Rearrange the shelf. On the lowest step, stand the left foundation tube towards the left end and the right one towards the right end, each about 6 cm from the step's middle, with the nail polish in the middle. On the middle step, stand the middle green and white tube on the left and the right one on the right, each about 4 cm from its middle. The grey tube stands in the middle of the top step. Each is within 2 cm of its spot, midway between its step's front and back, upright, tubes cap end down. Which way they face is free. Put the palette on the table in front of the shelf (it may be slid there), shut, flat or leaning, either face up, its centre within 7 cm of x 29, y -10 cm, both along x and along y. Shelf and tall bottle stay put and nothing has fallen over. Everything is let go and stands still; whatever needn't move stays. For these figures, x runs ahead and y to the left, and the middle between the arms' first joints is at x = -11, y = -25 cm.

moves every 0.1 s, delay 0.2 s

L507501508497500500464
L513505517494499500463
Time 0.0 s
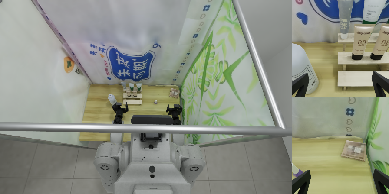C568 R571807358502536593600502497089e562795199 L451806362503535594600499497089e453796203

L519503527492498500477
L519501529491497500500
L517501525491498500500e506512537
L510500515495499500500e497507523
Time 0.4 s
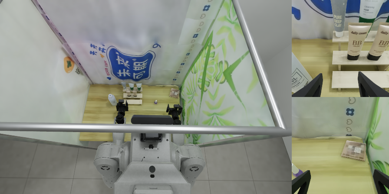C568 R571807358502536593600502497089e562795199 L457807367502544590600499498051e455799211

L506502512496499501500
L505504511496499502500
L507506511495499501500
L508501511497499500500
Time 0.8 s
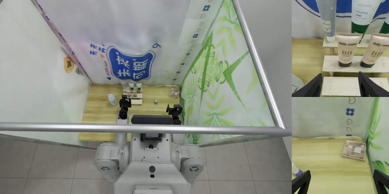C568 R571807358502536593600502497089e562795199 L462807374501551586600499500051e458802221

L506501509e495503513
L504501507498499501500e490503511
L504504506497500501500
L501503507497499502500
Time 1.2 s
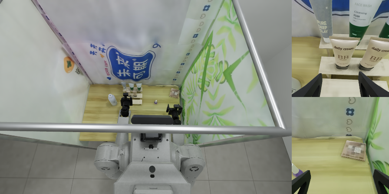C568 R571807358502536593600502497089e562795199 L465808377500554584600498501051e459803226

L503502507
L502502505e496501507
L501502502e495501504
L501503500
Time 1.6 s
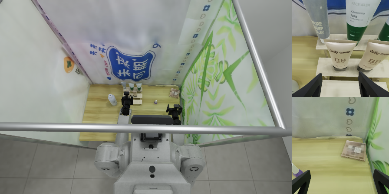C568 R571807358502536593600502497089e562795199 L466808379499556583600499502051e458804229

L498503500
L499503500
L500502500
hold
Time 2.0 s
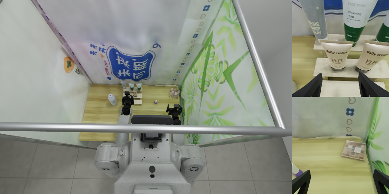C568 R571807358502536593600502497089e562795199 L467808379500556583600499501051e457804229

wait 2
L496505509499502500500
L493510518499504500500
L495512524500504500500
L495509523501502501500
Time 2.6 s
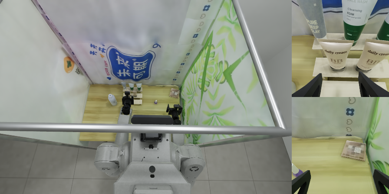C568 R571807358502536593600502497089e562795199 L467811381501557582600499499051e456804231

L500506517e487501515
L501505513e489501512
L501505512
L500503508
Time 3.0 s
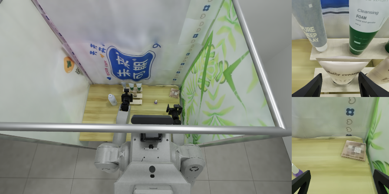C568 R571807358502536593600502497089e562795199 L465815388503558582600500497051e451805238

L501500504501501499495
L502499501501501499495
L501499500500501500492
L501499500500500500492
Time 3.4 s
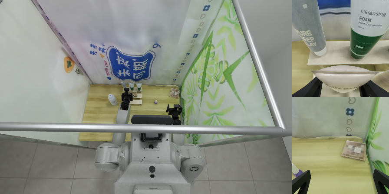C568 R571807358502536593600502497089e562795199 L464816391503558582600500496049e449805241

L501499501500500499492
L502499500500500499492
L501499500500500500492
L500500500500500500492
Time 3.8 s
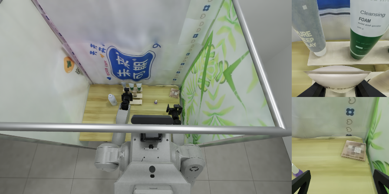C568 R571807358502536593600502497089e562795199 L465816391503557582600500496037e449805241

L500500500500500500492
L500500500500500500492
L500500500500500500495
L500500500500500500506
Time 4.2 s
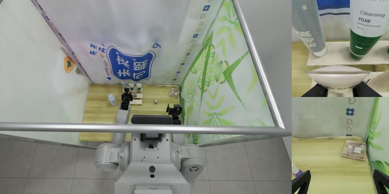C568 R571807358502536593600502497089e562795199 L465816391503557582600500496032e449805241

L500491500
L500482500
L500487500
L501491502
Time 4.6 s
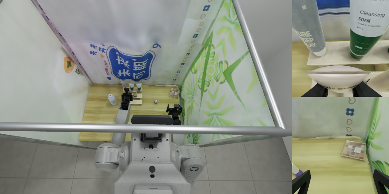C568 R571807358502536593600502497089e562795199 L465816391503559581600500496032e449805241

L500497501
hold
hold
L496500490
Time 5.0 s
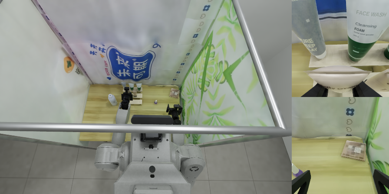C568 R571807358502536593600502497089e562795199 L465813391504558581600500495032e449805241

L492500480
L488504470
L486513465
L488513471
L493517484e484495482
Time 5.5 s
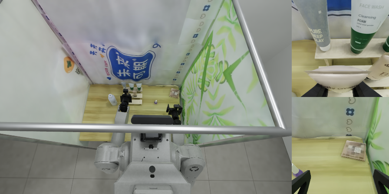C568 R571807358502536593600502497089e562795199 L462812384504557582600499496032e447805235

L498519495e485497492
L496516500
L498515499
L500513498
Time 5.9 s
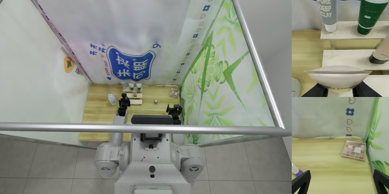C568 R571807358502536593600502497089e562795199 L459818378504558582600499496032e443803228

L499510499
L498509499
L499509499
L500509499e490498498
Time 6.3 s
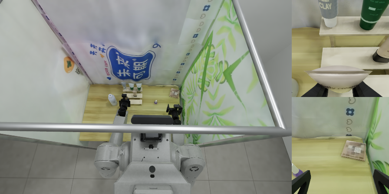C568 R571807358502536593600502497089e562795199 L459822379504557582600499496032e442803227

L500509499e489498499
L498507499
L498504499500500501523
L498501499500500500523
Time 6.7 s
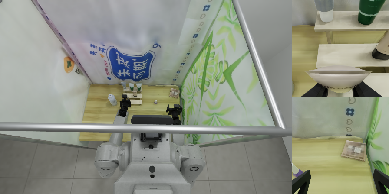C568 R571807358502536593600502497089e562795199 L460825378505557582600499495032e440803227

L498501499500500500514
hold
L498501499
hold
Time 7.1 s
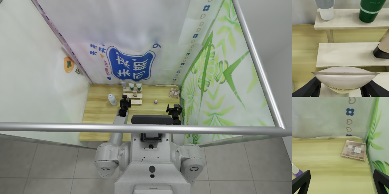C568 R571807358502536593600502497089e562795199 L460826378504557582600499496053e440803227

hold
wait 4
L500492493
L500485486
L504472481
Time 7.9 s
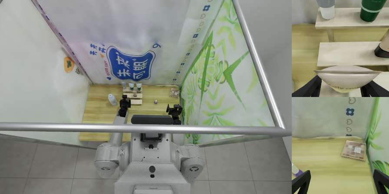C568 R571807358502536593600502497089e562795199 L460826378504558582600499496053e439802226

L507463480
L521460495
L533463508e514506520
L536474515e515507526
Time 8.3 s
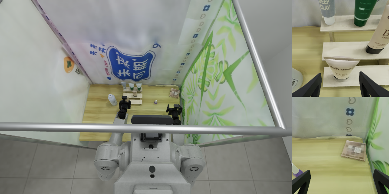C568 R571807358502536593600502497089e562795199 L461814371503558582600500496053e440802223

L530483516
L517491512
L515494509
L514498506e500502510
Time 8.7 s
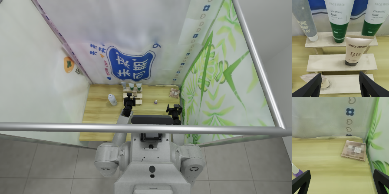C568 R571807358502536593600502497089e562795199 L472805375504557582600499496053e445803229

L512498505e496501509
L509496505
L505496505
L507498504
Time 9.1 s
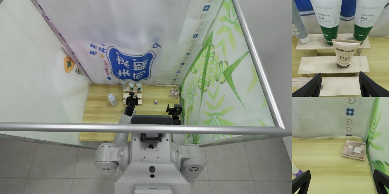C568 R571807358502536593600502497089e562795199 L478805377505557582600498495053e447804232

L507498504
L509498504e494501510
L508497504e489500509
L504498503
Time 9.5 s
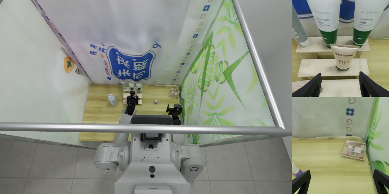C568 R571807358502536593600502497089e562795199 L479804378503557582600499497053e447804234

L498498502
L499499501
hold
hold
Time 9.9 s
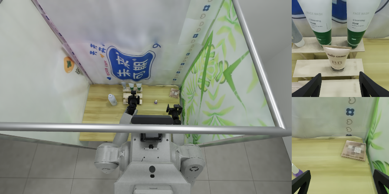C568 R571807358502536593600502497089e562795199 L481804378505558581600499495053e445804236

L498506510500501501500
L496512519501502500500
L497516524501502500500
L498514522e483499522
L500510517500501500500e483498520
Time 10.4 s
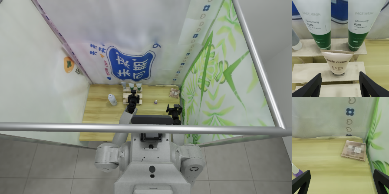C568 R571807358502536593600502497089e562795199 L481807383506557582600499494053e443804239

L499507514
L499507512
L501506508
L502502504500501500495e493499507
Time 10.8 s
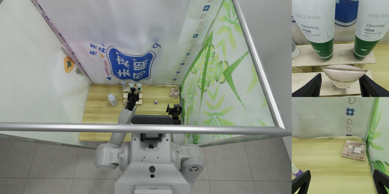C568 R571807358502536593600502497089e562795199 L480811389506557582600499494053e438804246

L502500501500501500495e493499504
L500499500500500500492
L500500500500500500492
L502500500500500500492
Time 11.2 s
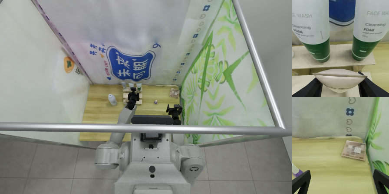C568 R571807358502536593600502497089e562795199 L481813391507557582600499492048e437804248

L501500500500500500492
L501499500500500500492
L500499500500500500492
L500500500500500500492
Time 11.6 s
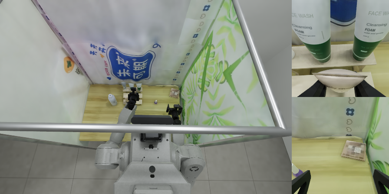C568 R571807358502536593600502497089e562795199 L480813391507557582600499493036e436804248

L500500500500500500492
L500500500500500500495
L501500500500500500495
L500491500500500500506
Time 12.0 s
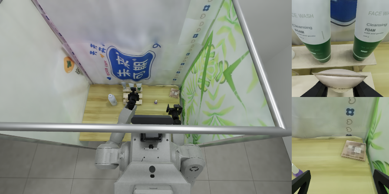C568 R571807358502536593600502497089e562795199 L480813391507557582600499493033e437804248

L500482500
L500488500
L501491502e495499505
L501497501e494499504
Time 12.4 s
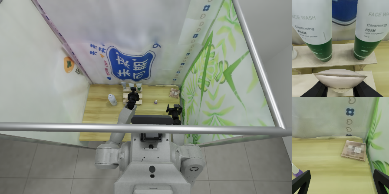C568 R571807358502536593600502497089e562795199 L480811390506558581600501493033e437804248

L499498501
L499498501
hold
hold
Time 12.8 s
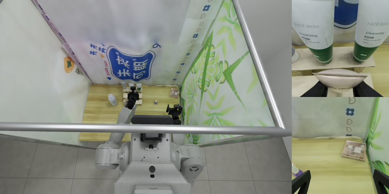C568 R571807358502536593600502497089e562795199 L480810391506558581600499493033e436804249

L507499491
L513499481
L519502473
L521511467e496499477
L519512471e493498482
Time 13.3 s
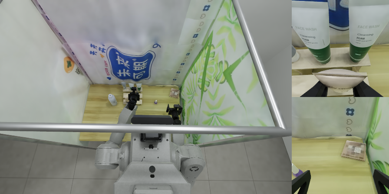C568 R571807358502536593600502497089e562795199 L482807388505556582600500493033e436804247

L510517484
L498520495
L496520499
L499520498
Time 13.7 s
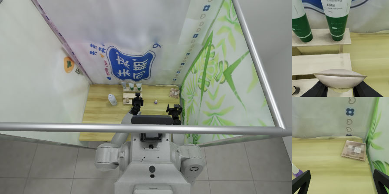C568 R571807358502536593600502497089e562795199 L490812378507557582600498492033e435803240

L499515498e490498501
L500513497e490498502
L499512498
L498509500
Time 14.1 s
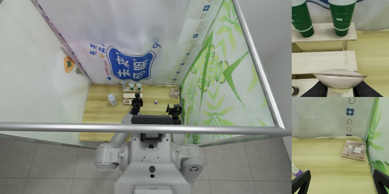C568 R571807358502536593600502497089e562795199 L489818378506557582600499493033e433803240

L499509500
L499509499
L499508499
L499506499499500500527
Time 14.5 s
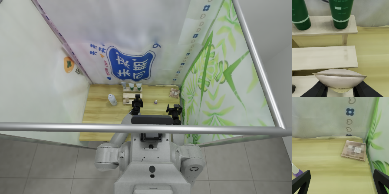C568 R571807358502536593600502497089e562795199 L489821377506557582600499493033e432803240

L499504499499500500527e495499502
L499503499499500500516e495499502
L499503499
L499502500
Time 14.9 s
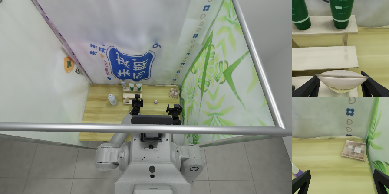C568 R571807358502536593600502497089e562795199 L489822378506557582600499493058e431803240

L499502500
L500502499
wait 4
L499492492
L499483484
L500468483
L502459484
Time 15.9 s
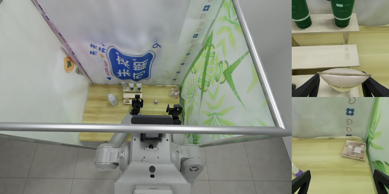C568 R571807358502536593600502497089e562795199 L489821376506558582600500493059e430802240

L502455510501497500500
L504456532501495499500
L509457546502495498500
L508460546502495499500
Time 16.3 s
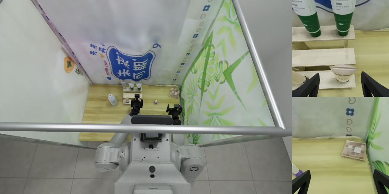C568 R571807358502536593600502497089e562795199 L488807374503559581600501495059e433803240

L506471535501497499500
L505478527e528500526
L503488514e519500513
L501498503
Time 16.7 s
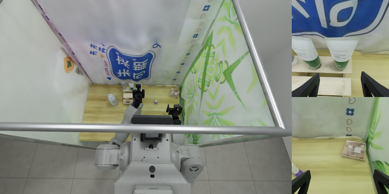C568 R571807358502536593600502497089e562795199 L491793390500557582600500501059e446805256

L504501499
L502501499
L501501499
L501501499
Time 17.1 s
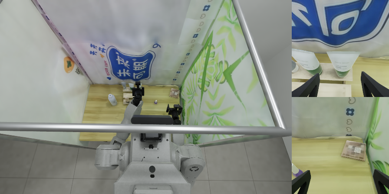C568 R571807358502536593600502497089e562795199 L490790393499556583600499502059e450805259

L501501499
hold
L501508508
L501514517500502500500
L500517522
L497511523
L498506518501500501500
L499505515
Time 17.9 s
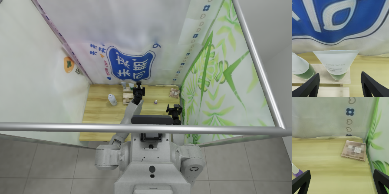C568 R571807358502536593600502497089e562795199 L492798398501558581600499499059e449804261

L498505513
L499503509e491498509
L498500505501500500495e491498506
L497497503501500500495
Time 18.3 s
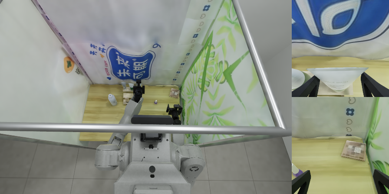C568 R571807358502536593600502497089e562795199 L492801403501558581600499499059e448804265

L498497503501500500492
L499497502501500500492
L499497502501499500492
L498498502501499500492
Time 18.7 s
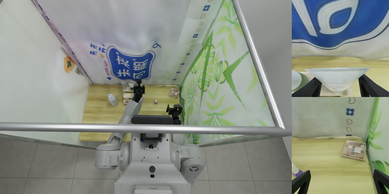C568 R571807358502536593600502497089e562795199 L492802403502558581600499498050e446803266

L499498502501500500492
L499498501500500500492
L499498501500500500492
L500500500500500500492
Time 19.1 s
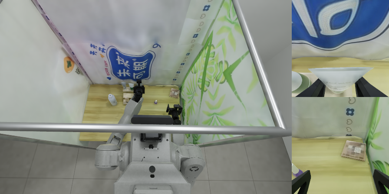C568 R571807358502536593600502497089e562795199 L492801403502558582600499498040e446803266

L500500500500500500495
L500500500500500500495
L500491500500500500506
L500482500
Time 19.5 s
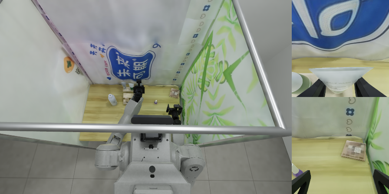C568 R571807358502536593600502497089e562795199 L492801404502558582600499498039e446803267

L500487500
L503490501
L503498500
L503501499
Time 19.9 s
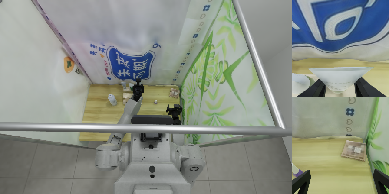C568 R571807358502536593600502497089e562795199 L491798404501558582600500499039e446803268

L502501499
L502501499
L502501499
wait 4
L495500490
L490500480
L485504471
L480513468
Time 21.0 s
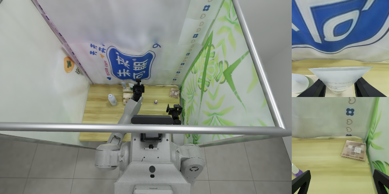C568 R571807358502536593600502497089e562795199 L491796402502557582600499498039e446803266

L483512474
L491516486
L497519495
L497517500e486498498
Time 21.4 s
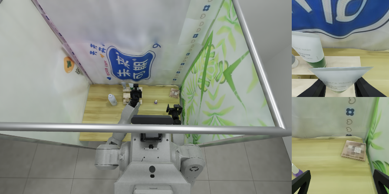C568 R571807358502536593600502497089e562795199 L485801391501559581600499499039e440804256

L496515499e487498499
L497512499
L497510500
L497508501
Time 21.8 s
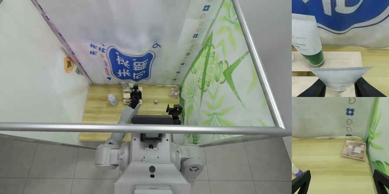C568 R571807358502536593600502497089e562795199 L485806391502558582600498498039e437804254

L497508500
L498508500
L499508500
L499506500
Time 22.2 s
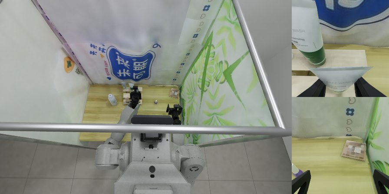C568 R571807358502536593600502497089e562795199 L484809392501558582600499499039e436804253

L498503500500500501526
L498501500500500501526
L498501500500500501516
L498501500
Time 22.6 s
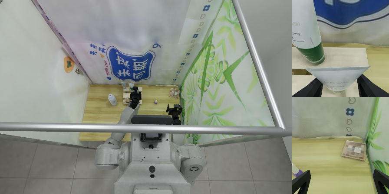C568 R571807358502536593600502497089e562795199 L484811392501558581600499499055e436804253

L498501500
hold
hold
hold
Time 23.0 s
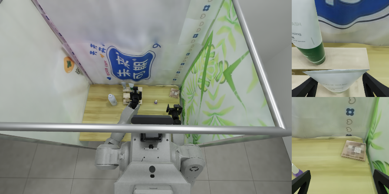C568 R571807358502536593600502497089e562795199 L484811392501558582600500499063e435803253

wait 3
L500491492
L500483484
L497469481
L494461483500502499500
L481462502501503499500
L472468517501504499500
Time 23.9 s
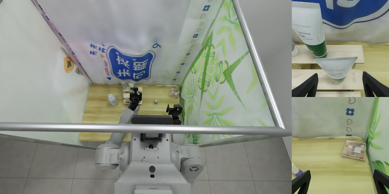C568 R571807358502536593600502497089e562795199 L484803386502558581600500498063e434803251

L474479519
L484488512e477493517
L496497504e479493511
L499500503
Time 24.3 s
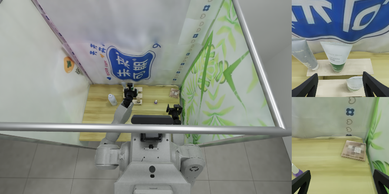C568 R571807358502536593600502497089e562795199 L474790390504556583600500496063e429802255

L492497505
L492496506
L495496505500501500500e482493510
L497497503e483493508
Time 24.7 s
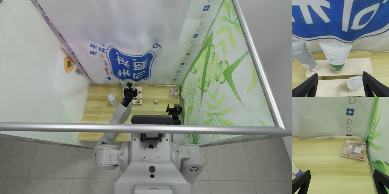C568 R571807358502536593600502497089e562795199 L474791391506557582600499494063e423800258

L495497503
L499499502
L501500501
hold
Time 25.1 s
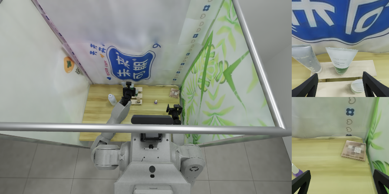C568 R571807358502536593600502497089e562795199 L472790392506557582600500493063e419798260

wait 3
L501506509
L501513518
L501516523
L500513522e492494520
L501509517e490493518
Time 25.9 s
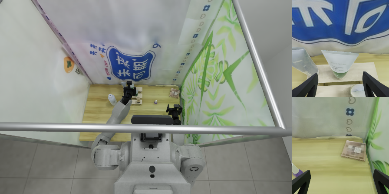C568 R571807358502536593600502497089e562795199 L473794396506558581600499493063e419798263

L499507514
L496506513
L497504509
L498501505500499501495e493496506
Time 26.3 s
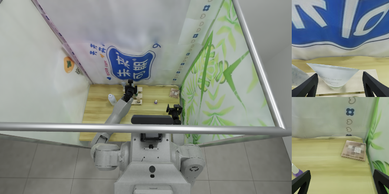C568 R571807358502536593600502497089e562795199 L474798402507558581600499493063e418796268

L500500501500500500495e493496504
L499499500500500500492
L497499500500500501492
L497500500500500501492
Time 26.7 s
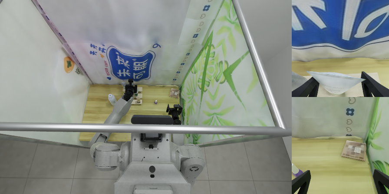C568 R571807358502536593600502497089e562795199 L475799404506558581600499493058e417796270

L498500500500500500492
L498500500500500500492
L499500500500500500492
L499500500500500500492
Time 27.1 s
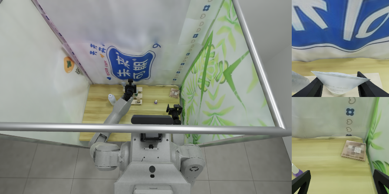C568 R571807358502536593600502497089e562795199 L475799404506558581600499493046e417795270

L499500500500500500492
L499500500500500500492
L500500500500500500495
L500500500500500500495
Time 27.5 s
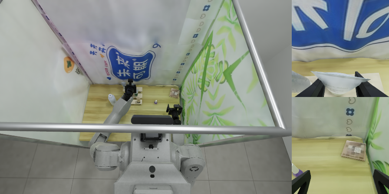C568 R571807358502536593600502497089e562795199 L474799404506558581600499493041e416795270

L500491500500500500506
L500482500
L500486500
L503490501
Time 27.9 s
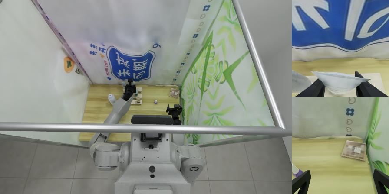C568 R571807358502536593600502497089e562795199 L473799404505559581600500494041e416795271

L504497501
L503499500
L503499500
L502499500
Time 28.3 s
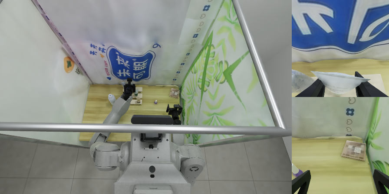C568 R571807358502536593600502497089e562795199 L472796404505558581600500494041e416795271

L502499500
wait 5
L494500491
L488500481
L482504472
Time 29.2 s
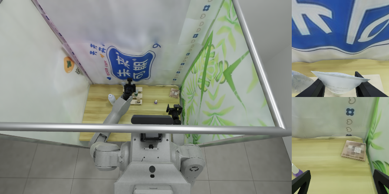C568 R571807358502536593600502497089e562795199 L473795404505558581600500494041e416795270

L477514467e468491467
L481515471e470490472
L487518484
L493522493
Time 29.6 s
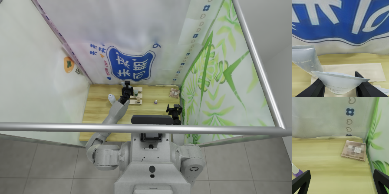C568 R571807358502536593600502497089e562795199 L468796395506558581600499493041e410794263

L496520498
L497519497
L496516498
L496514498
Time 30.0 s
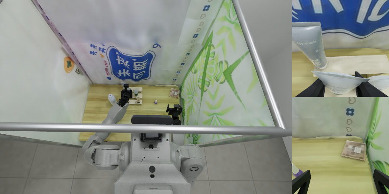C568 R571807358502536593600502497089e562795199 L466801392506557582600498493041e405792258

L497512499
L497510499
L497510499
L497510499
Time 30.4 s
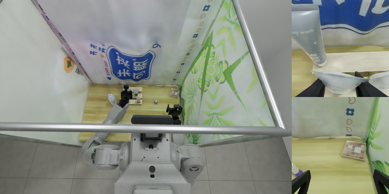C568 R571807358502536593600502497089e562795199 L465805392506557582600499494041e405792257

L497510499
L498507499500500501524
L497504499500500501524
L497503499500500501514
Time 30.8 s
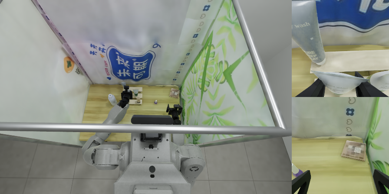C568 R571807358502536593600502497089e562795199 L466807392506557582600499493045e405792257

L497503499
L497503499
L498503499
L498503499
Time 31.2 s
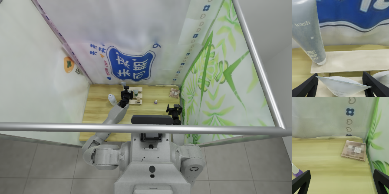C568 R571807358502536593600502497089e562795199 L465808392506557582600499493063e404792257

L499503499
L500502499
hold
hold
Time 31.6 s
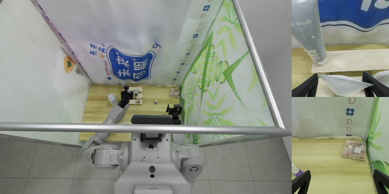C568 R571807358502536593600502497089e562795199 L465808392506557582600499493063e404792257

hold
L499492492
L499484485
L497473481
L493461485500499499500
L484462504500498500495
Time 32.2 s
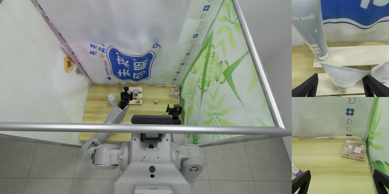C568 R571807358502536593600502497089e562795199 L465806388505558581600500493063e403792255

L480468520500498500495
L481475524501499500495
L483479522e489491521
L493490511e490493513
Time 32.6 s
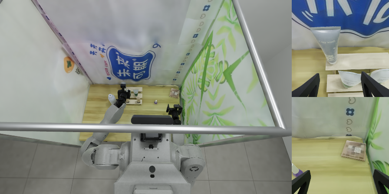C568 R571807358502536593600502497089e562795199 L459792390504558581600499496058e402791256

L497496504
hold
hold
hold
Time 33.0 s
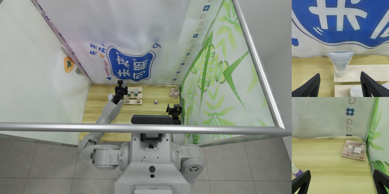C568 R571807358502536593600502497089e562795199 L455788394504557582600500496057e399788261

L501507509500498500500
L501513518500496500500
L502517523500496499500
L502510523
L500506518501498500500e501498515
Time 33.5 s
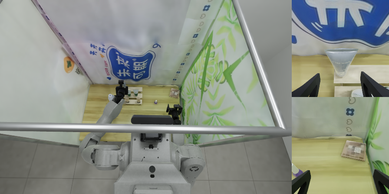C568 R571807358502536593600502497089e562795199 L455793397501558581600500499057e401789263

L499506515e499496513
L500505513
L498502510
L498499506500500500495
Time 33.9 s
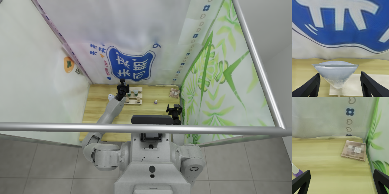C568 R571807358502536593600502497089e562795199 L457797404499558582600500501057e404790268

L499497503501500499495
L500497502501500499492
L500498501500500500492
L500498501500500500492
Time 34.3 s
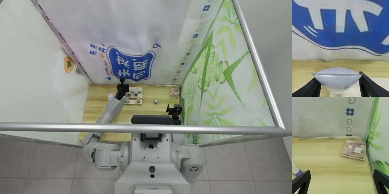C568 R571807358502536593600502497089e562795199 L456798406499558582600499501051e404790269

L500499501500500500492
L500499501500500500492
L500499501500500500492
L500499501500500500492
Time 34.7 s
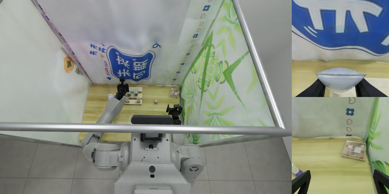C568 R571807358502536593600502497089e562795199 L456798406500558582600499501039e404789269

L500499501500500500492
L500499500500500500492
L500499500500500500495
L500500500500500500495
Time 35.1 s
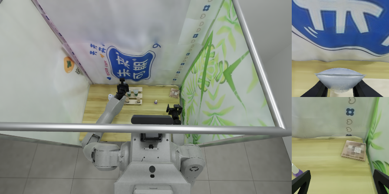C568 R571807358502536593600502497089e562795199 L456798406499558582600499501033e404789269

L500491500500500500506
L500482500
L500487500
L501491501
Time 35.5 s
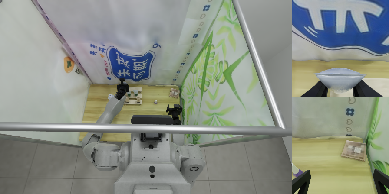C568 R571807358502536593600502497089e562795199 L456797406499559581600500501033e404789270

L501498500
hold
hold
hold
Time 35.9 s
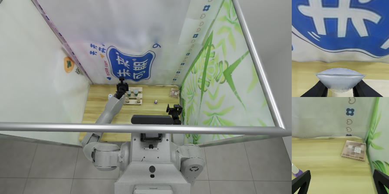C568 R571807358502536593600502497089e562795199 L455794406499558581600500501033e404789271

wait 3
L509500500
L518500499
L530499499
L534498499
L527497501
L519498501
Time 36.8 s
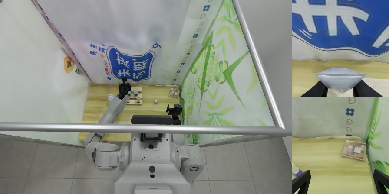C568 R571807358502536593600502497089e562795199 L462795405498559581600500502033e408791272

L514501501
L513502502
L512502502
L510502501
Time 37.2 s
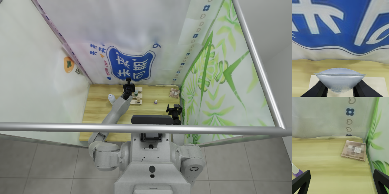C568 R571807358502536593600502497089e562795199 L471795404499558581600500501033e414794273

L504504501
L501505502
L501507502e507504496
L501508501e508505495
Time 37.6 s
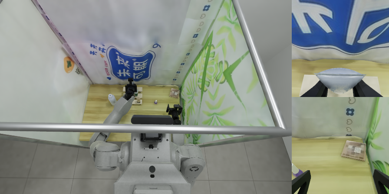C568 R571807358502536593600502497089e562795199 L474796404500558581600499501033e417795274

L505508499
L501507498500500500523
L499503500500500500523
L499502501500500500514
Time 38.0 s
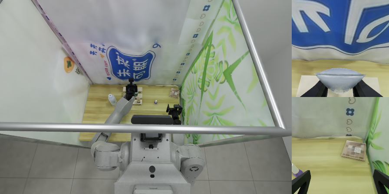C568 R571807358502536593600502497089e562795199 L475797405500558582600500501037e419796273

hold
hold
hold
hold
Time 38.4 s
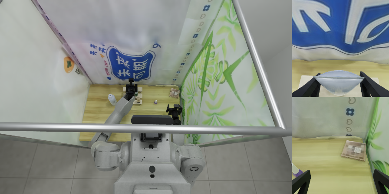C568 R571807358502536593600502497089e562795199 L475798405500557582600500501055e419796272

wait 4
L502491491
L504484483
L514483476
L524484475
L525488478e525511487
L531493481499504499500e527511488
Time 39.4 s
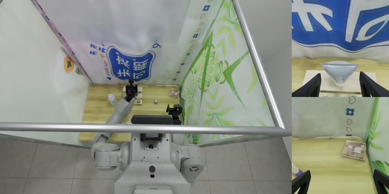C568 R571807358502536593600502497089e562795199 L476792399497557582600501503055e420797270

L534497482499505499500
L535497484500505500500
L536498485500506500500
L536500487500506500500e523507492
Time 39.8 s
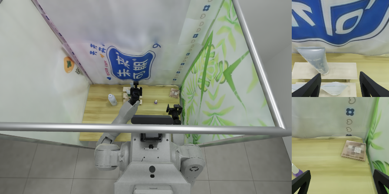C568 R571807358502536593600502497089e562795199 L488790392502558582600500498055e429800266

L535499488500506500500e525507492
L537506485499507499500
L536511484499508499500
L530513486500507501500
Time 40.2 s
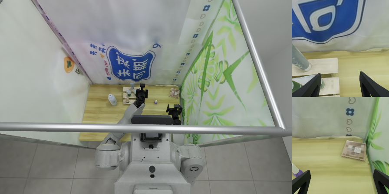C568 R571807358502536593600502497089e562795199 L502790387509557581599500489055e436802265

L524518487501507501500e501501491
L520524488500507501500e497501490
L519531486499506501500
L517534487499507501495
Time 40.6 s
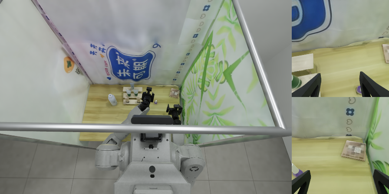C568 R571807358502536593600502497089e562795199 L516794381519556581597499477055e437803263

L512533489500506501495
L508535490500506501492
L508535489500505501492
L508534490500504501492
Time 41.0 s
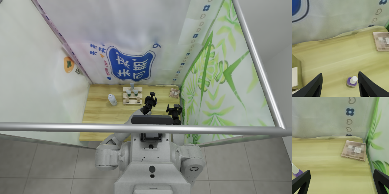C568 R571807358502536593600502497089e562795199 L524807375528557578595498468049e433802261

L509531489499504501500
L506522493
L503517495
L504515495
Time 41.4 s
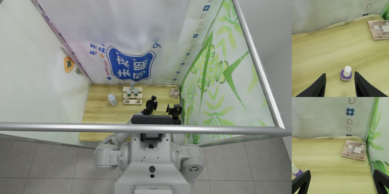C568 R571807358502536593600502497089e562795199 L528819371532557576593499462041e429802259

L505515495
L505514494
L504510495
L504507496
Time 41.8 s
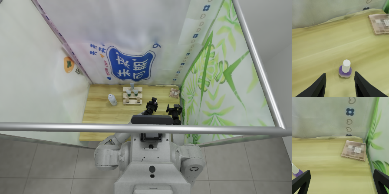C568 R571807358502536593600502497089e562795199 L529825370531557576593500462041e429802258

L505507497
L505507497
L504507496
L503505497
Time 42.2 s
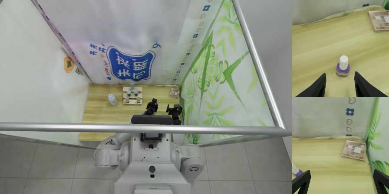C568 R571807358502536593600502497089e562795199 L530828369531557576593500462041e430802258

L502503498
L502501498
L502500499
L502500499
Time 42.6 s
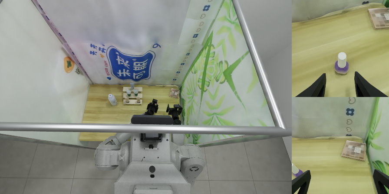C568 R571807358502536593600502497089e562795199 L530830368531557576593500462041e430802257

hold
hold
hold
hold
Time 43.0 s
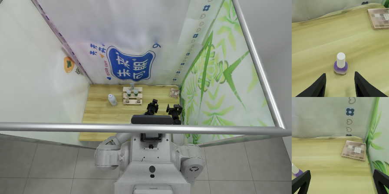C568 R571807358502536593600502497089e562795199 L531830368531557576593500462041e431802257

hold
L503505507
L506511515
L508514519
L508508521
L505503517
L504502513
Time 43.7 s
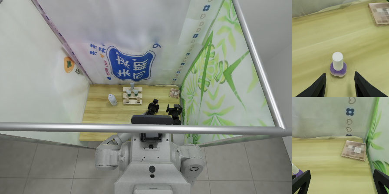C568 R571807358502536593600502497089e562795199 L533836371531559575593499462041e434803260

L503504511
L502503508
L502499505501500500495
L501498503501500500495
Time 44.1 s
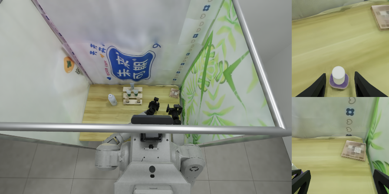C568 R571807358502536593600502497089e562795199 L534838376531558575593499462041e436803263

L501498502500501500492
L500498502500501500492
L499498502500500500492
L499499501500500500492
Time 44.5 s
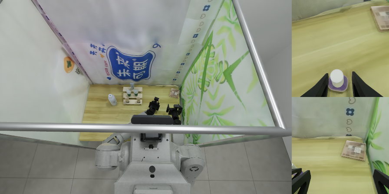C568 R571807358502536593600502497089e562795199 L535838377532558576592499462031e437803264

L499500500500500500492
L499500500500500500492
L499500500500500500492
L500500500500500500492
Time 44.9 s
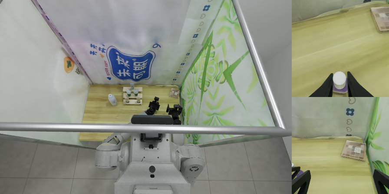C568 R571807358502536593600502497089e562795199 L535838377532557576592499462019e437803264

L500500500500500500495
L500500500500500500495
L500491500500500500506
L500482500
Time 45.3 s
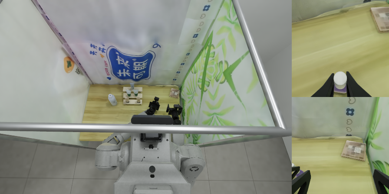C568 R571807358502536593600502497089e562795199 L535838377532557576592499462017e437803264

L500487499
L500493501
L498500501
hold
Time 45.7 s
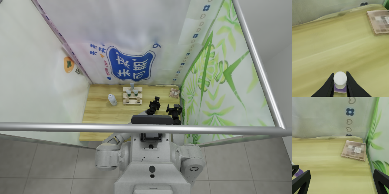C568 R571807358502536593600502497089e562795199 L536834376533557575592499461017e437803264

hold
L486496495500498500500
L474492490500496500500
L465490486500494501500
L467494480499494501500
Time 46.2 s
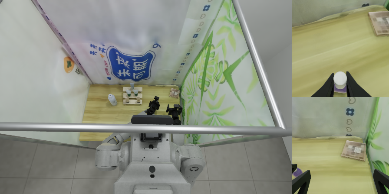C568 R571807358502536593600502497089e562795199 L533832376531557576593499463017e435802263

L471495480499495500500
L471494481499494499500
L467492483499492500500e496500465
L467491483500492500500e500500462
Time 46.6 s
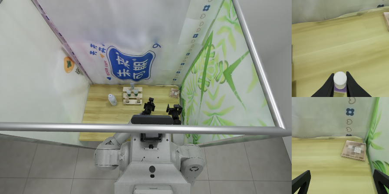C568 R571807358502536593600502497089e562795199 L520828371524557578596500471017e428802254

L483497485499496500500
L486499485499496499500
L476496488499494499500
L465491491500492500500e502498470
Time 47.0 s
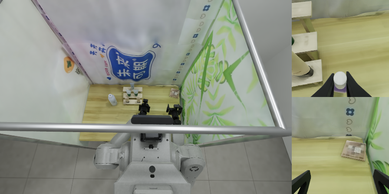C568 R571807358502536593600502497089e562795199 L508826366515558580598500481017e426801243

L476497493500495500500e507499475
L480503491499496500500
L481503492499496498500
L469499496500494499500
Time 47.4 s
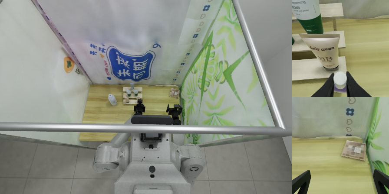C568 R571807358502536593600502497089e562795199 L495823365507557582600501490017e425800235

L475499499500495500500e505499484
L478501502e504499487
L476502504500499499500
L471501506500498499500
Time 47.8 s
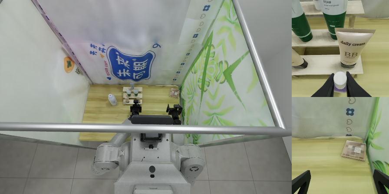C568 R571807358502536593600502497089e562795199 L484823366502557582600501497017e424799230

L479500504
L491501512
L500503517
L502501520
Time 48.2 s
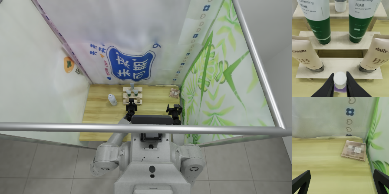C568 R571807358502536593600502497089e562795199 L475823368501558582600500499017e422799229

L499500519
L500500514
L501503509
L502506505
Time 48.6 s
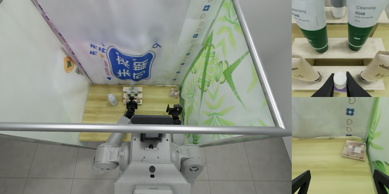C568 R571807358502536593600502497089e562795199 L475824374502557582600500498017e423800234

L502508503
L502507503
L502506503
L502504504
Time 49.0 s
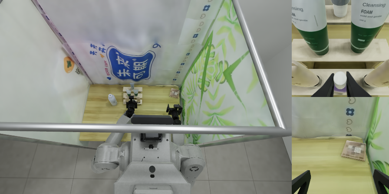C568 R571807358502536593600502497089e562795199 L474826376501558582600500498017e423800236

L502502502500500500518
L502502501500500500518
L503501500500500500512
L503501499
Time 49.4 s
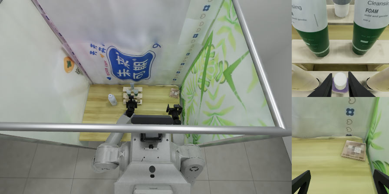C568 R571807358502536593600502497089e562795199 L474827377501557582600500499028e423800237

L503500500
hold
hold
hold
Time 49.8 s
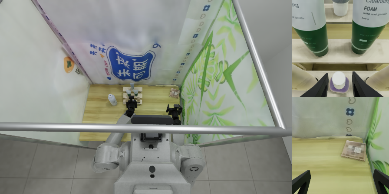C568 R571807358502536593600502497089e562795199 L475828377501557582600500499034e423800237

hold
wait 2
R503507511498502500460 L500497490
R505514522497503500460 L500493480
R507517532496505501460 L501493476
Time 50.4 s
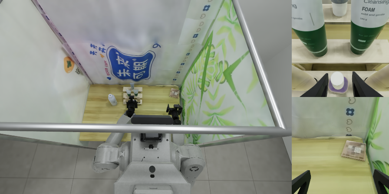C568 R571807358502536593600502497082e561796200 L475828377501557582600500499034e424800236

R507517534495506501460 L503495475
R506517534494507502469e498513540 L502496478
R504509522496504501486e506508525 L501499486
R504509522496504501500 L505499488499502500500
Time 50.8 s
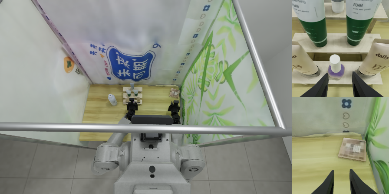C568 R573815369508543590599503490015e559800211 L476825370501557582600499499034e423799231

R507515525494506501500 L510498488
R507520532492508501500 L512497486499503501500e504499491
R502509527496506501500e499506533 L510499489499503500500
R502508526496506502500e503505532 L512502493498503500500
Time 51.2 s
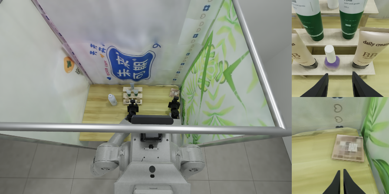C568 R576822377514551585598502482004e559803223 L479823365503557582600500497034e423799228

R508515527493506501500 L517502495497505500500
R509522531491507501500 L520502496497506500500
R505509527496506501500 L513499500499504500500
R500508527497505502500e503500532 L511499502500503500500
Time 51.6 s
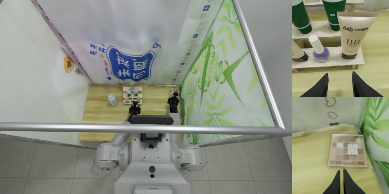C568 R579829387521559578596501473004e557805237 L485825361507560579600500491034e424799226

R503514528495505501500e508500535 L514501501499504500500
R505520528494504501500 L517502501498504500500
R509509526497504500500 L512501502
R506506521499503500500 L505501502e495500508
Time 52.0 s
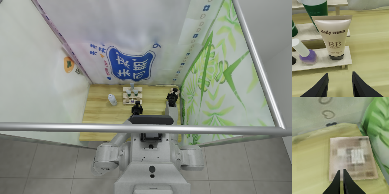C568 R579835398525565572594502465004e556805250 L491824361512561578599500485034e424799229

R502507517e514499517 Le490498507
R502508513e518499513
R503506511499499500500 L496500501
R509503509 L497500501
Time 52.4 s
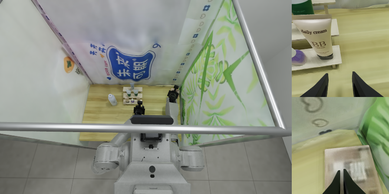C568 R581838405528567569592502462004e557804259 L495825361514562577599499483034e424800231

R506501509 L497500501
R502502508e511499508 L498499501
R502504507e513499507 L498500500
R505503507500501499500
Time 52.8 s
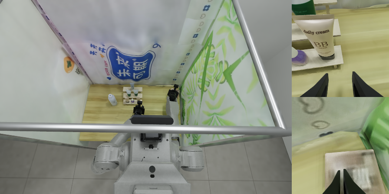C568 R583840408527568568592501462004e560804263 L494825361513562577599499484034e424800232

R504501506 Le494498503
R501499504 Le494499503
R500499502e506500502
Re506500501
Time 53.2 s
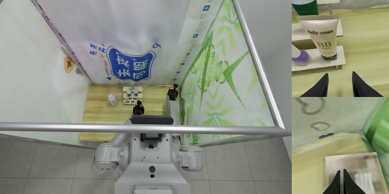C568 R583842410528567568592500462004e563804265 L493824362512562578599500485034e423799232

R503499501
hold
hold
hold
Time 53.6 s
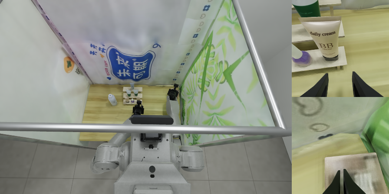C568 R583842410528568568592501461004e564804265 L493824362512562578599500484034e422799232

hold
hold
hold
hold
hold
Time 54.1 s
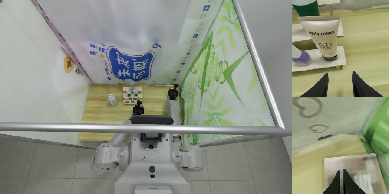C568 R584842410529567568592501461004e564804265 L493824362513562578599500484034e422799232

hold
R501507502
R504515504
R504518503
R503516501
R501515499
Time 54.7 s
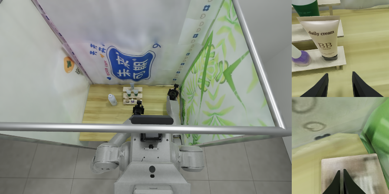C568 R585845411529567568592501460004e565803266 L493824362512562578599500484034e422799232

R499517495
R495517487
R492518480
R487518473496499500500
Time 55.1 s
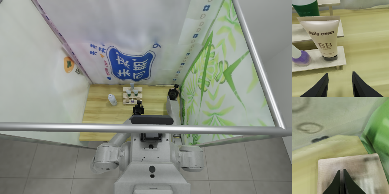C568 R586847413530565570591502459004e565803266 L493824362512562578599500484034e422799232

R484518470496499500500
R481518468496498501500e499504473
R478518465495498501500e498504471
R476518463495498501500
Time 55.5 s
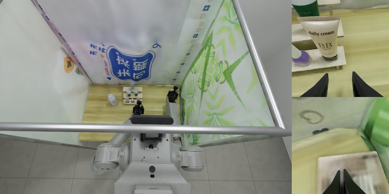C568 R584847408531563571591501460004e565804260 L493824362512562578599500484034e422799232

R477518462495499501500
R475519462495498502500
R474520464495498502500
R476520463495498502500
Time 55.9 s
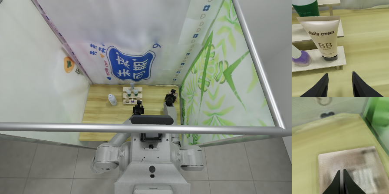C568 R577847398531563571592500460004e563805251 L493824362512562578599500484034e422799232

R475520462495498502500e498500470
R474520460495498501500e500499469
R475520461494497501500
R477520460494498502500
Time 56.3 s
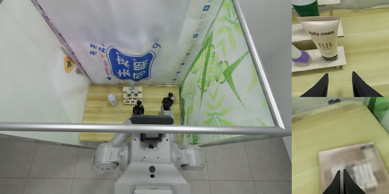C568 R569847389531562572592501461004e561805242 L493824362512562578599500484034e422799232

R477520460494498502500
R475520461494498501500
R476519462494498501500
R480520468494498502500
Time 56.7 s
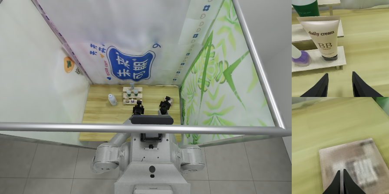C568 R562847379530562572592501462004e560805233 L493824362512562578599500484034e422799232

R483520472494498502500
R488507483494498501500e500498491
R490494492494498501500e498500498
R493484496496498501500
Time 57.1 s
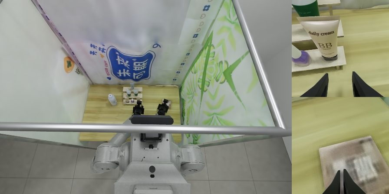C568 R557847373529563572592500462004e558804227 L493824362512562578599500484034e422799232

R498475500
R499481501
R499495500
R500504500
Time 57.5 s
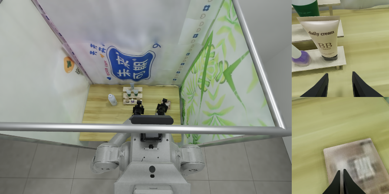C568 R554841371527566570593500464004e557804226 L493824362512562578599500484034e422799232

R500504500
R500500500
R500500500
hold
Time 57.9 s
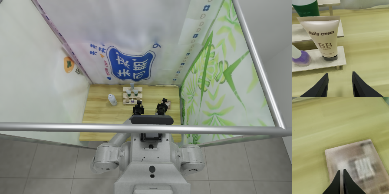C568 R554841371527567570593500464004e557804226 L493824362512562578599500484034e422799233

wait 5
R504486501502500499500 L504500501
R509471501504500499500 L507501501
R510469501505499499500 L508501502
R511469500506499498540 L509502502
R514471498506500496540 L512502503
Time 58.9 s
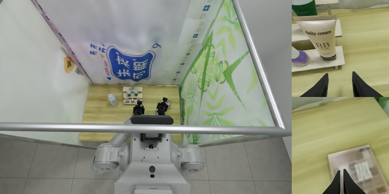C568 R554834373526564572594502465005e557804226 L494825362513562578599500484034e423799233

R514469498506500496540 L514502503
R513466500508499497531 L516502504
R514464501509499497519 L517502505
R515466500509499496507e508498492 L518502505
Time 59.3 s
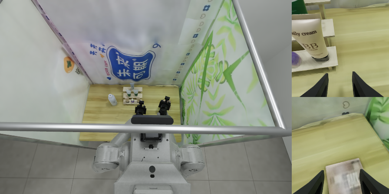C568 R558821373527557578594501466056e561804224 L499826362513562577599500484034e426801234

R514466500508499496500e505498493 L521503505500501499495
R512466499508499497500 L523503505500501499495
R511466500509499497500 L523503506500501500492e525505504
R512466500509499497500 L526503507500501500492e526505505
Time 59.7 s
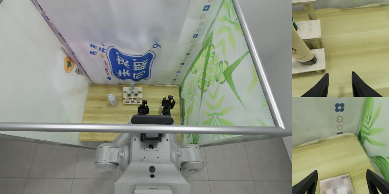C568 R564807373529546584594500467068e565803223 L506828363513562577599500483031e431802237

R512466500507499497500 L531505505499503499492
R512465500507499497500 L530505505499503500492
R513465500507500497500 L531505508499504500492
R511467501506499498500 L535506509499505500492
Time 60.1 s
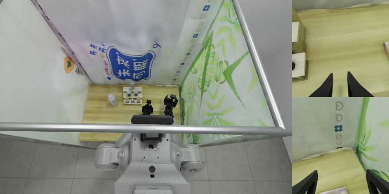C568 R567794374529536589595501468068e570803222 L516830365515562577598499481019e439804240

R510471501504499498500 L534505508499505500494
R506482501 L534504508499505501500
R502493501 L535505508499506501500
L538506508499507500500
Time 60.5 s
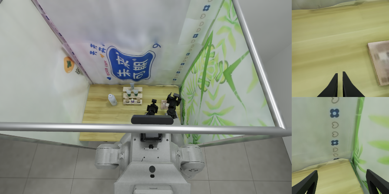C568 R572782374530529591595501469068e573803223 L529833367520563575597499475007e446805246

L523502506499504500500
L522502507499503501500
L530506506499505501500
L537507508499506500500
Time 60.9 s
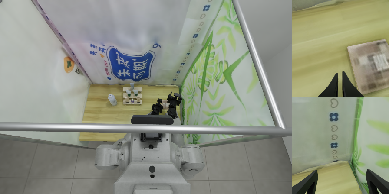C568 R572781374530528591595501469068e574803224 L541835369525565572595499468006e452805253

L526501506499504500500
L524500507499503500500
L529505505499504500500
L530506507499504501500
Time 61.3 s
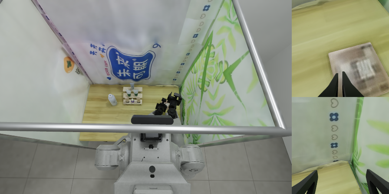C568 R572781374530528591595500469068e574803224 L552838371529566569592499462006e458805258

L525501505500503500500
L521499504e508497515
L517501504e505497515
L514502505500501500500
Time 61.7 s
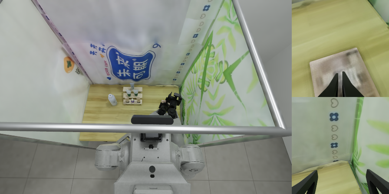C568 R572781374530528591595500469068e574803224 L561840372531567567591500458006e463804263

L510501505
L510499503
L511499502500501500500
L510499502e503498510
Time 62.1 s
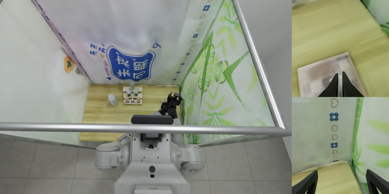C568 R572781374530528591595500469068e574803224 L566841373532567567590500457006e465803267

L509499503e501497512
L508499504
L504499503
L502501501
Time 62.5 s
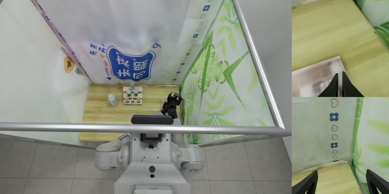C568 R572781374530528591595500469068e574803224 L570841373533567567590500456006e467802270

L503499500
L503499500
L502498500
L502499500
L502499500
hold
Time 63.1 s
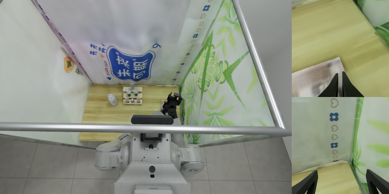C568 R572781374530528591595500469068e574803224 L571842373533567567590500456006e467802271

hold
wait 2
L498507502
L498515505
L497519506
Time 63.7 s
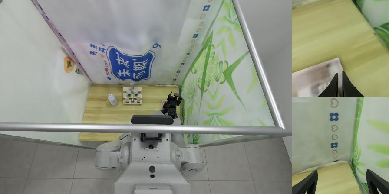C568 R572781374530528591595500469068e574803224 L571842374533567567590500456006e467802271

L497518505
L498515502
L495518497
L489519491e487502498
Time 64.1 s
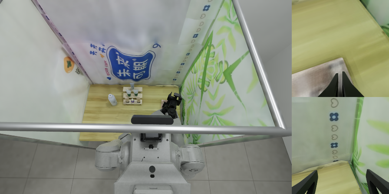C568 R572781374530528591595500469068e574803224 L570847377533566568590499457006e467802272

L484520487e483503495
L476519484497500502500
L470519482496498502500
L465520479496497503500
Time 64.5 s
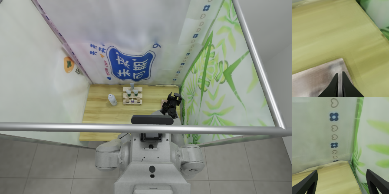C568 R572781374530528591595500469068e574803224 L570847377535563570590498456006e465802273

L463521478496498503500
L461521478496497504500
L459521478496497504500
L459522478496496504500
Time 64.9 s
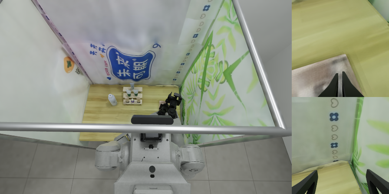C568 R572781374530528591595500469068e574803224 L561847372534563570591497458006e457804267

L459522477496496504500
L458522476496496504500
L458521475496497504500
L458523477495496504500
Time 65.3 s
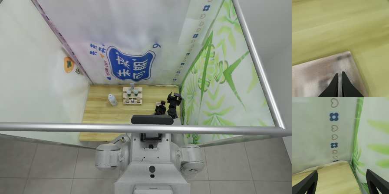C568 R572781374530528591595500469068e574803224 L550847368531562572593497463006e449804260

L459524478495496504500e482500471
L459524478495495504500e484499470
L459523474495495504500
L458521473495496504500
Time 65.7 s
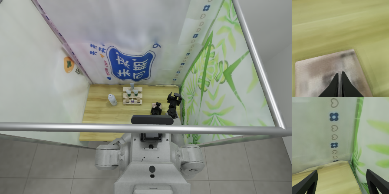C568 R572781374530528591595500469068e574803224 L538847364527562574595496468006e442804253

L458521472495496504500
L458521473495496504500
L458521474495496504500e484495468
L459522476495496504500e487494469
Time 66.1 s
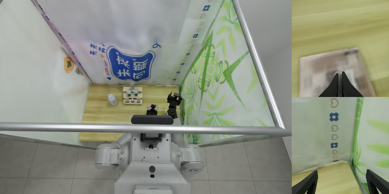C568 R572781374530528591595500469068e574803224 L526847359523562575596496474005e435803244

L461523475495495504500
L461522477495496504500
L460523476494496504500
L458523476494496504500
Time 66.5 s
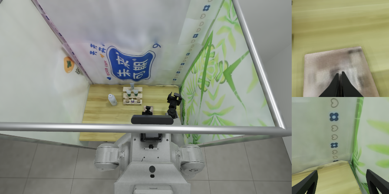C568 R572781374530528591595500469068e574803224 L514847356519561577598496479005e430802236

L457522475494495505500e485491473
L443529470493494506500e480487466
L440527469494494505500e477485464
L452525472494496505500
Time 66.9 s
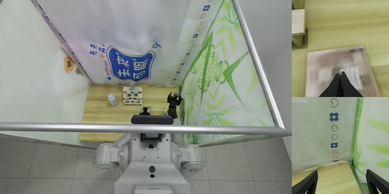C568 R572781374530528591595500469068e574803224 L506847353516562577598495483005e426800231

L460524476493496504500
L460525477493497504500
L458525474493497504500
L458524475493497504500
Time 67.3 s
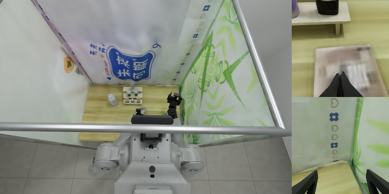C568 R572781374530528591595500469068e574803224 L491847350512561578599495489005e419796223

L460524474493497505500
L453530470491496505500e481484477
L456525472493497505500e481484479
L475512483493499505500
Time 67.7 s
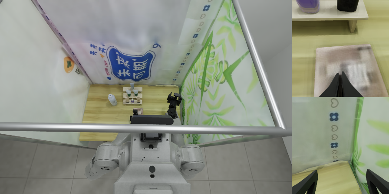C568 R572781374530528591595500469068e574803224 L482847348510561578599494492004e414793220

L490497491493500504500
L494487493494500503500
L497478496
L499485498
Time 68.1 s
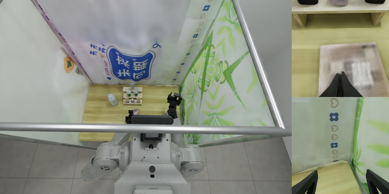C568 R572781374530528591595500469068e574803224 L473847345505566575600499494004e410790216

L500494501e502500496
L500502501e503500496
L498504500
L500500500
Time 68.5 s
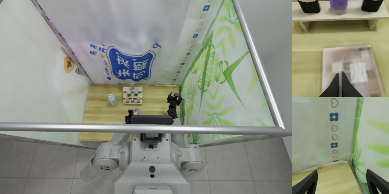C568 R572781374530528591595500469068e574803224 L473841345505566575600499494004e409790216

L500500500
hold
hold
hold
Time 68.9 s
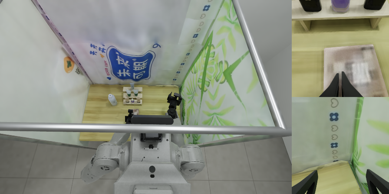C568 R572781374530528591595500469068e574803224 L472842345505567574600500494004e410790215

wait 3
L500487500502499500540
L500474500503499500540
L500463499504499500540
L501459499505499499532
L500460499505498500520e511500486
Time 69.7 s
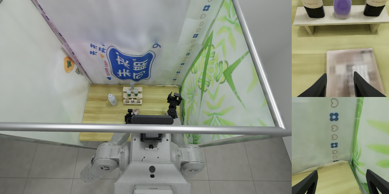C568 R572781374530528591595500469068e574803224 L472836345504565576600500495044e410790214

L499463498505498500507e515501484
L502469497503498499500
L505475496501499499500
L501486498
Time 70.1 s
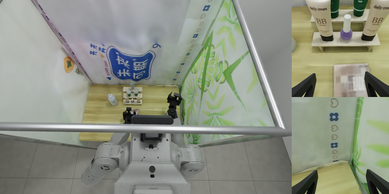C568 R572781374530528591595500469068e574803224 L471820346501559581600501498069e412789211

L501495500e505501496
Le505500496
L501501498
L500501498
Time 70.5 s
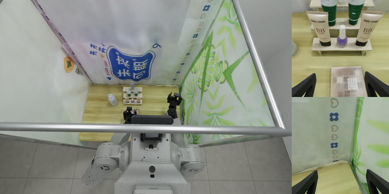C568 R572781374530528591595500469068e574803224 L472814345502558581600499498069e414790209

hold
hold
hold
hold
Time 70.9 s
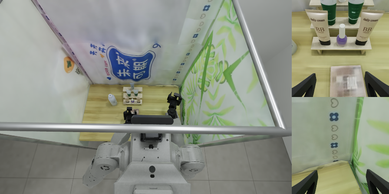C568 R572781374530528591595500469068e574803224 L473814345502559581600499498069e415790209

hold
hold
hold
hold
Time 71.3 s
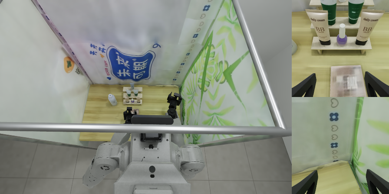C568 R572781374530528591595500469068e574803224 L472814345502559581600499498069e415790209

hold
hold
hold
hold
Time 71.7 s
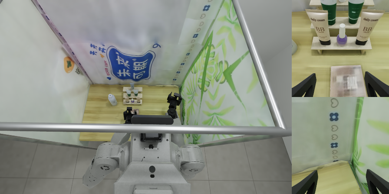C568 R572781374530528591595500469068e574803224 L472814345502559581600499498069e415790209

hold
hold
hold
hold
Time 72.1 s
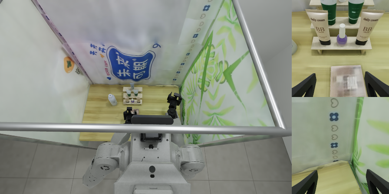C568 R572781374530528591595500469068e574803224 L472814345502559581600499498069e415790209

done
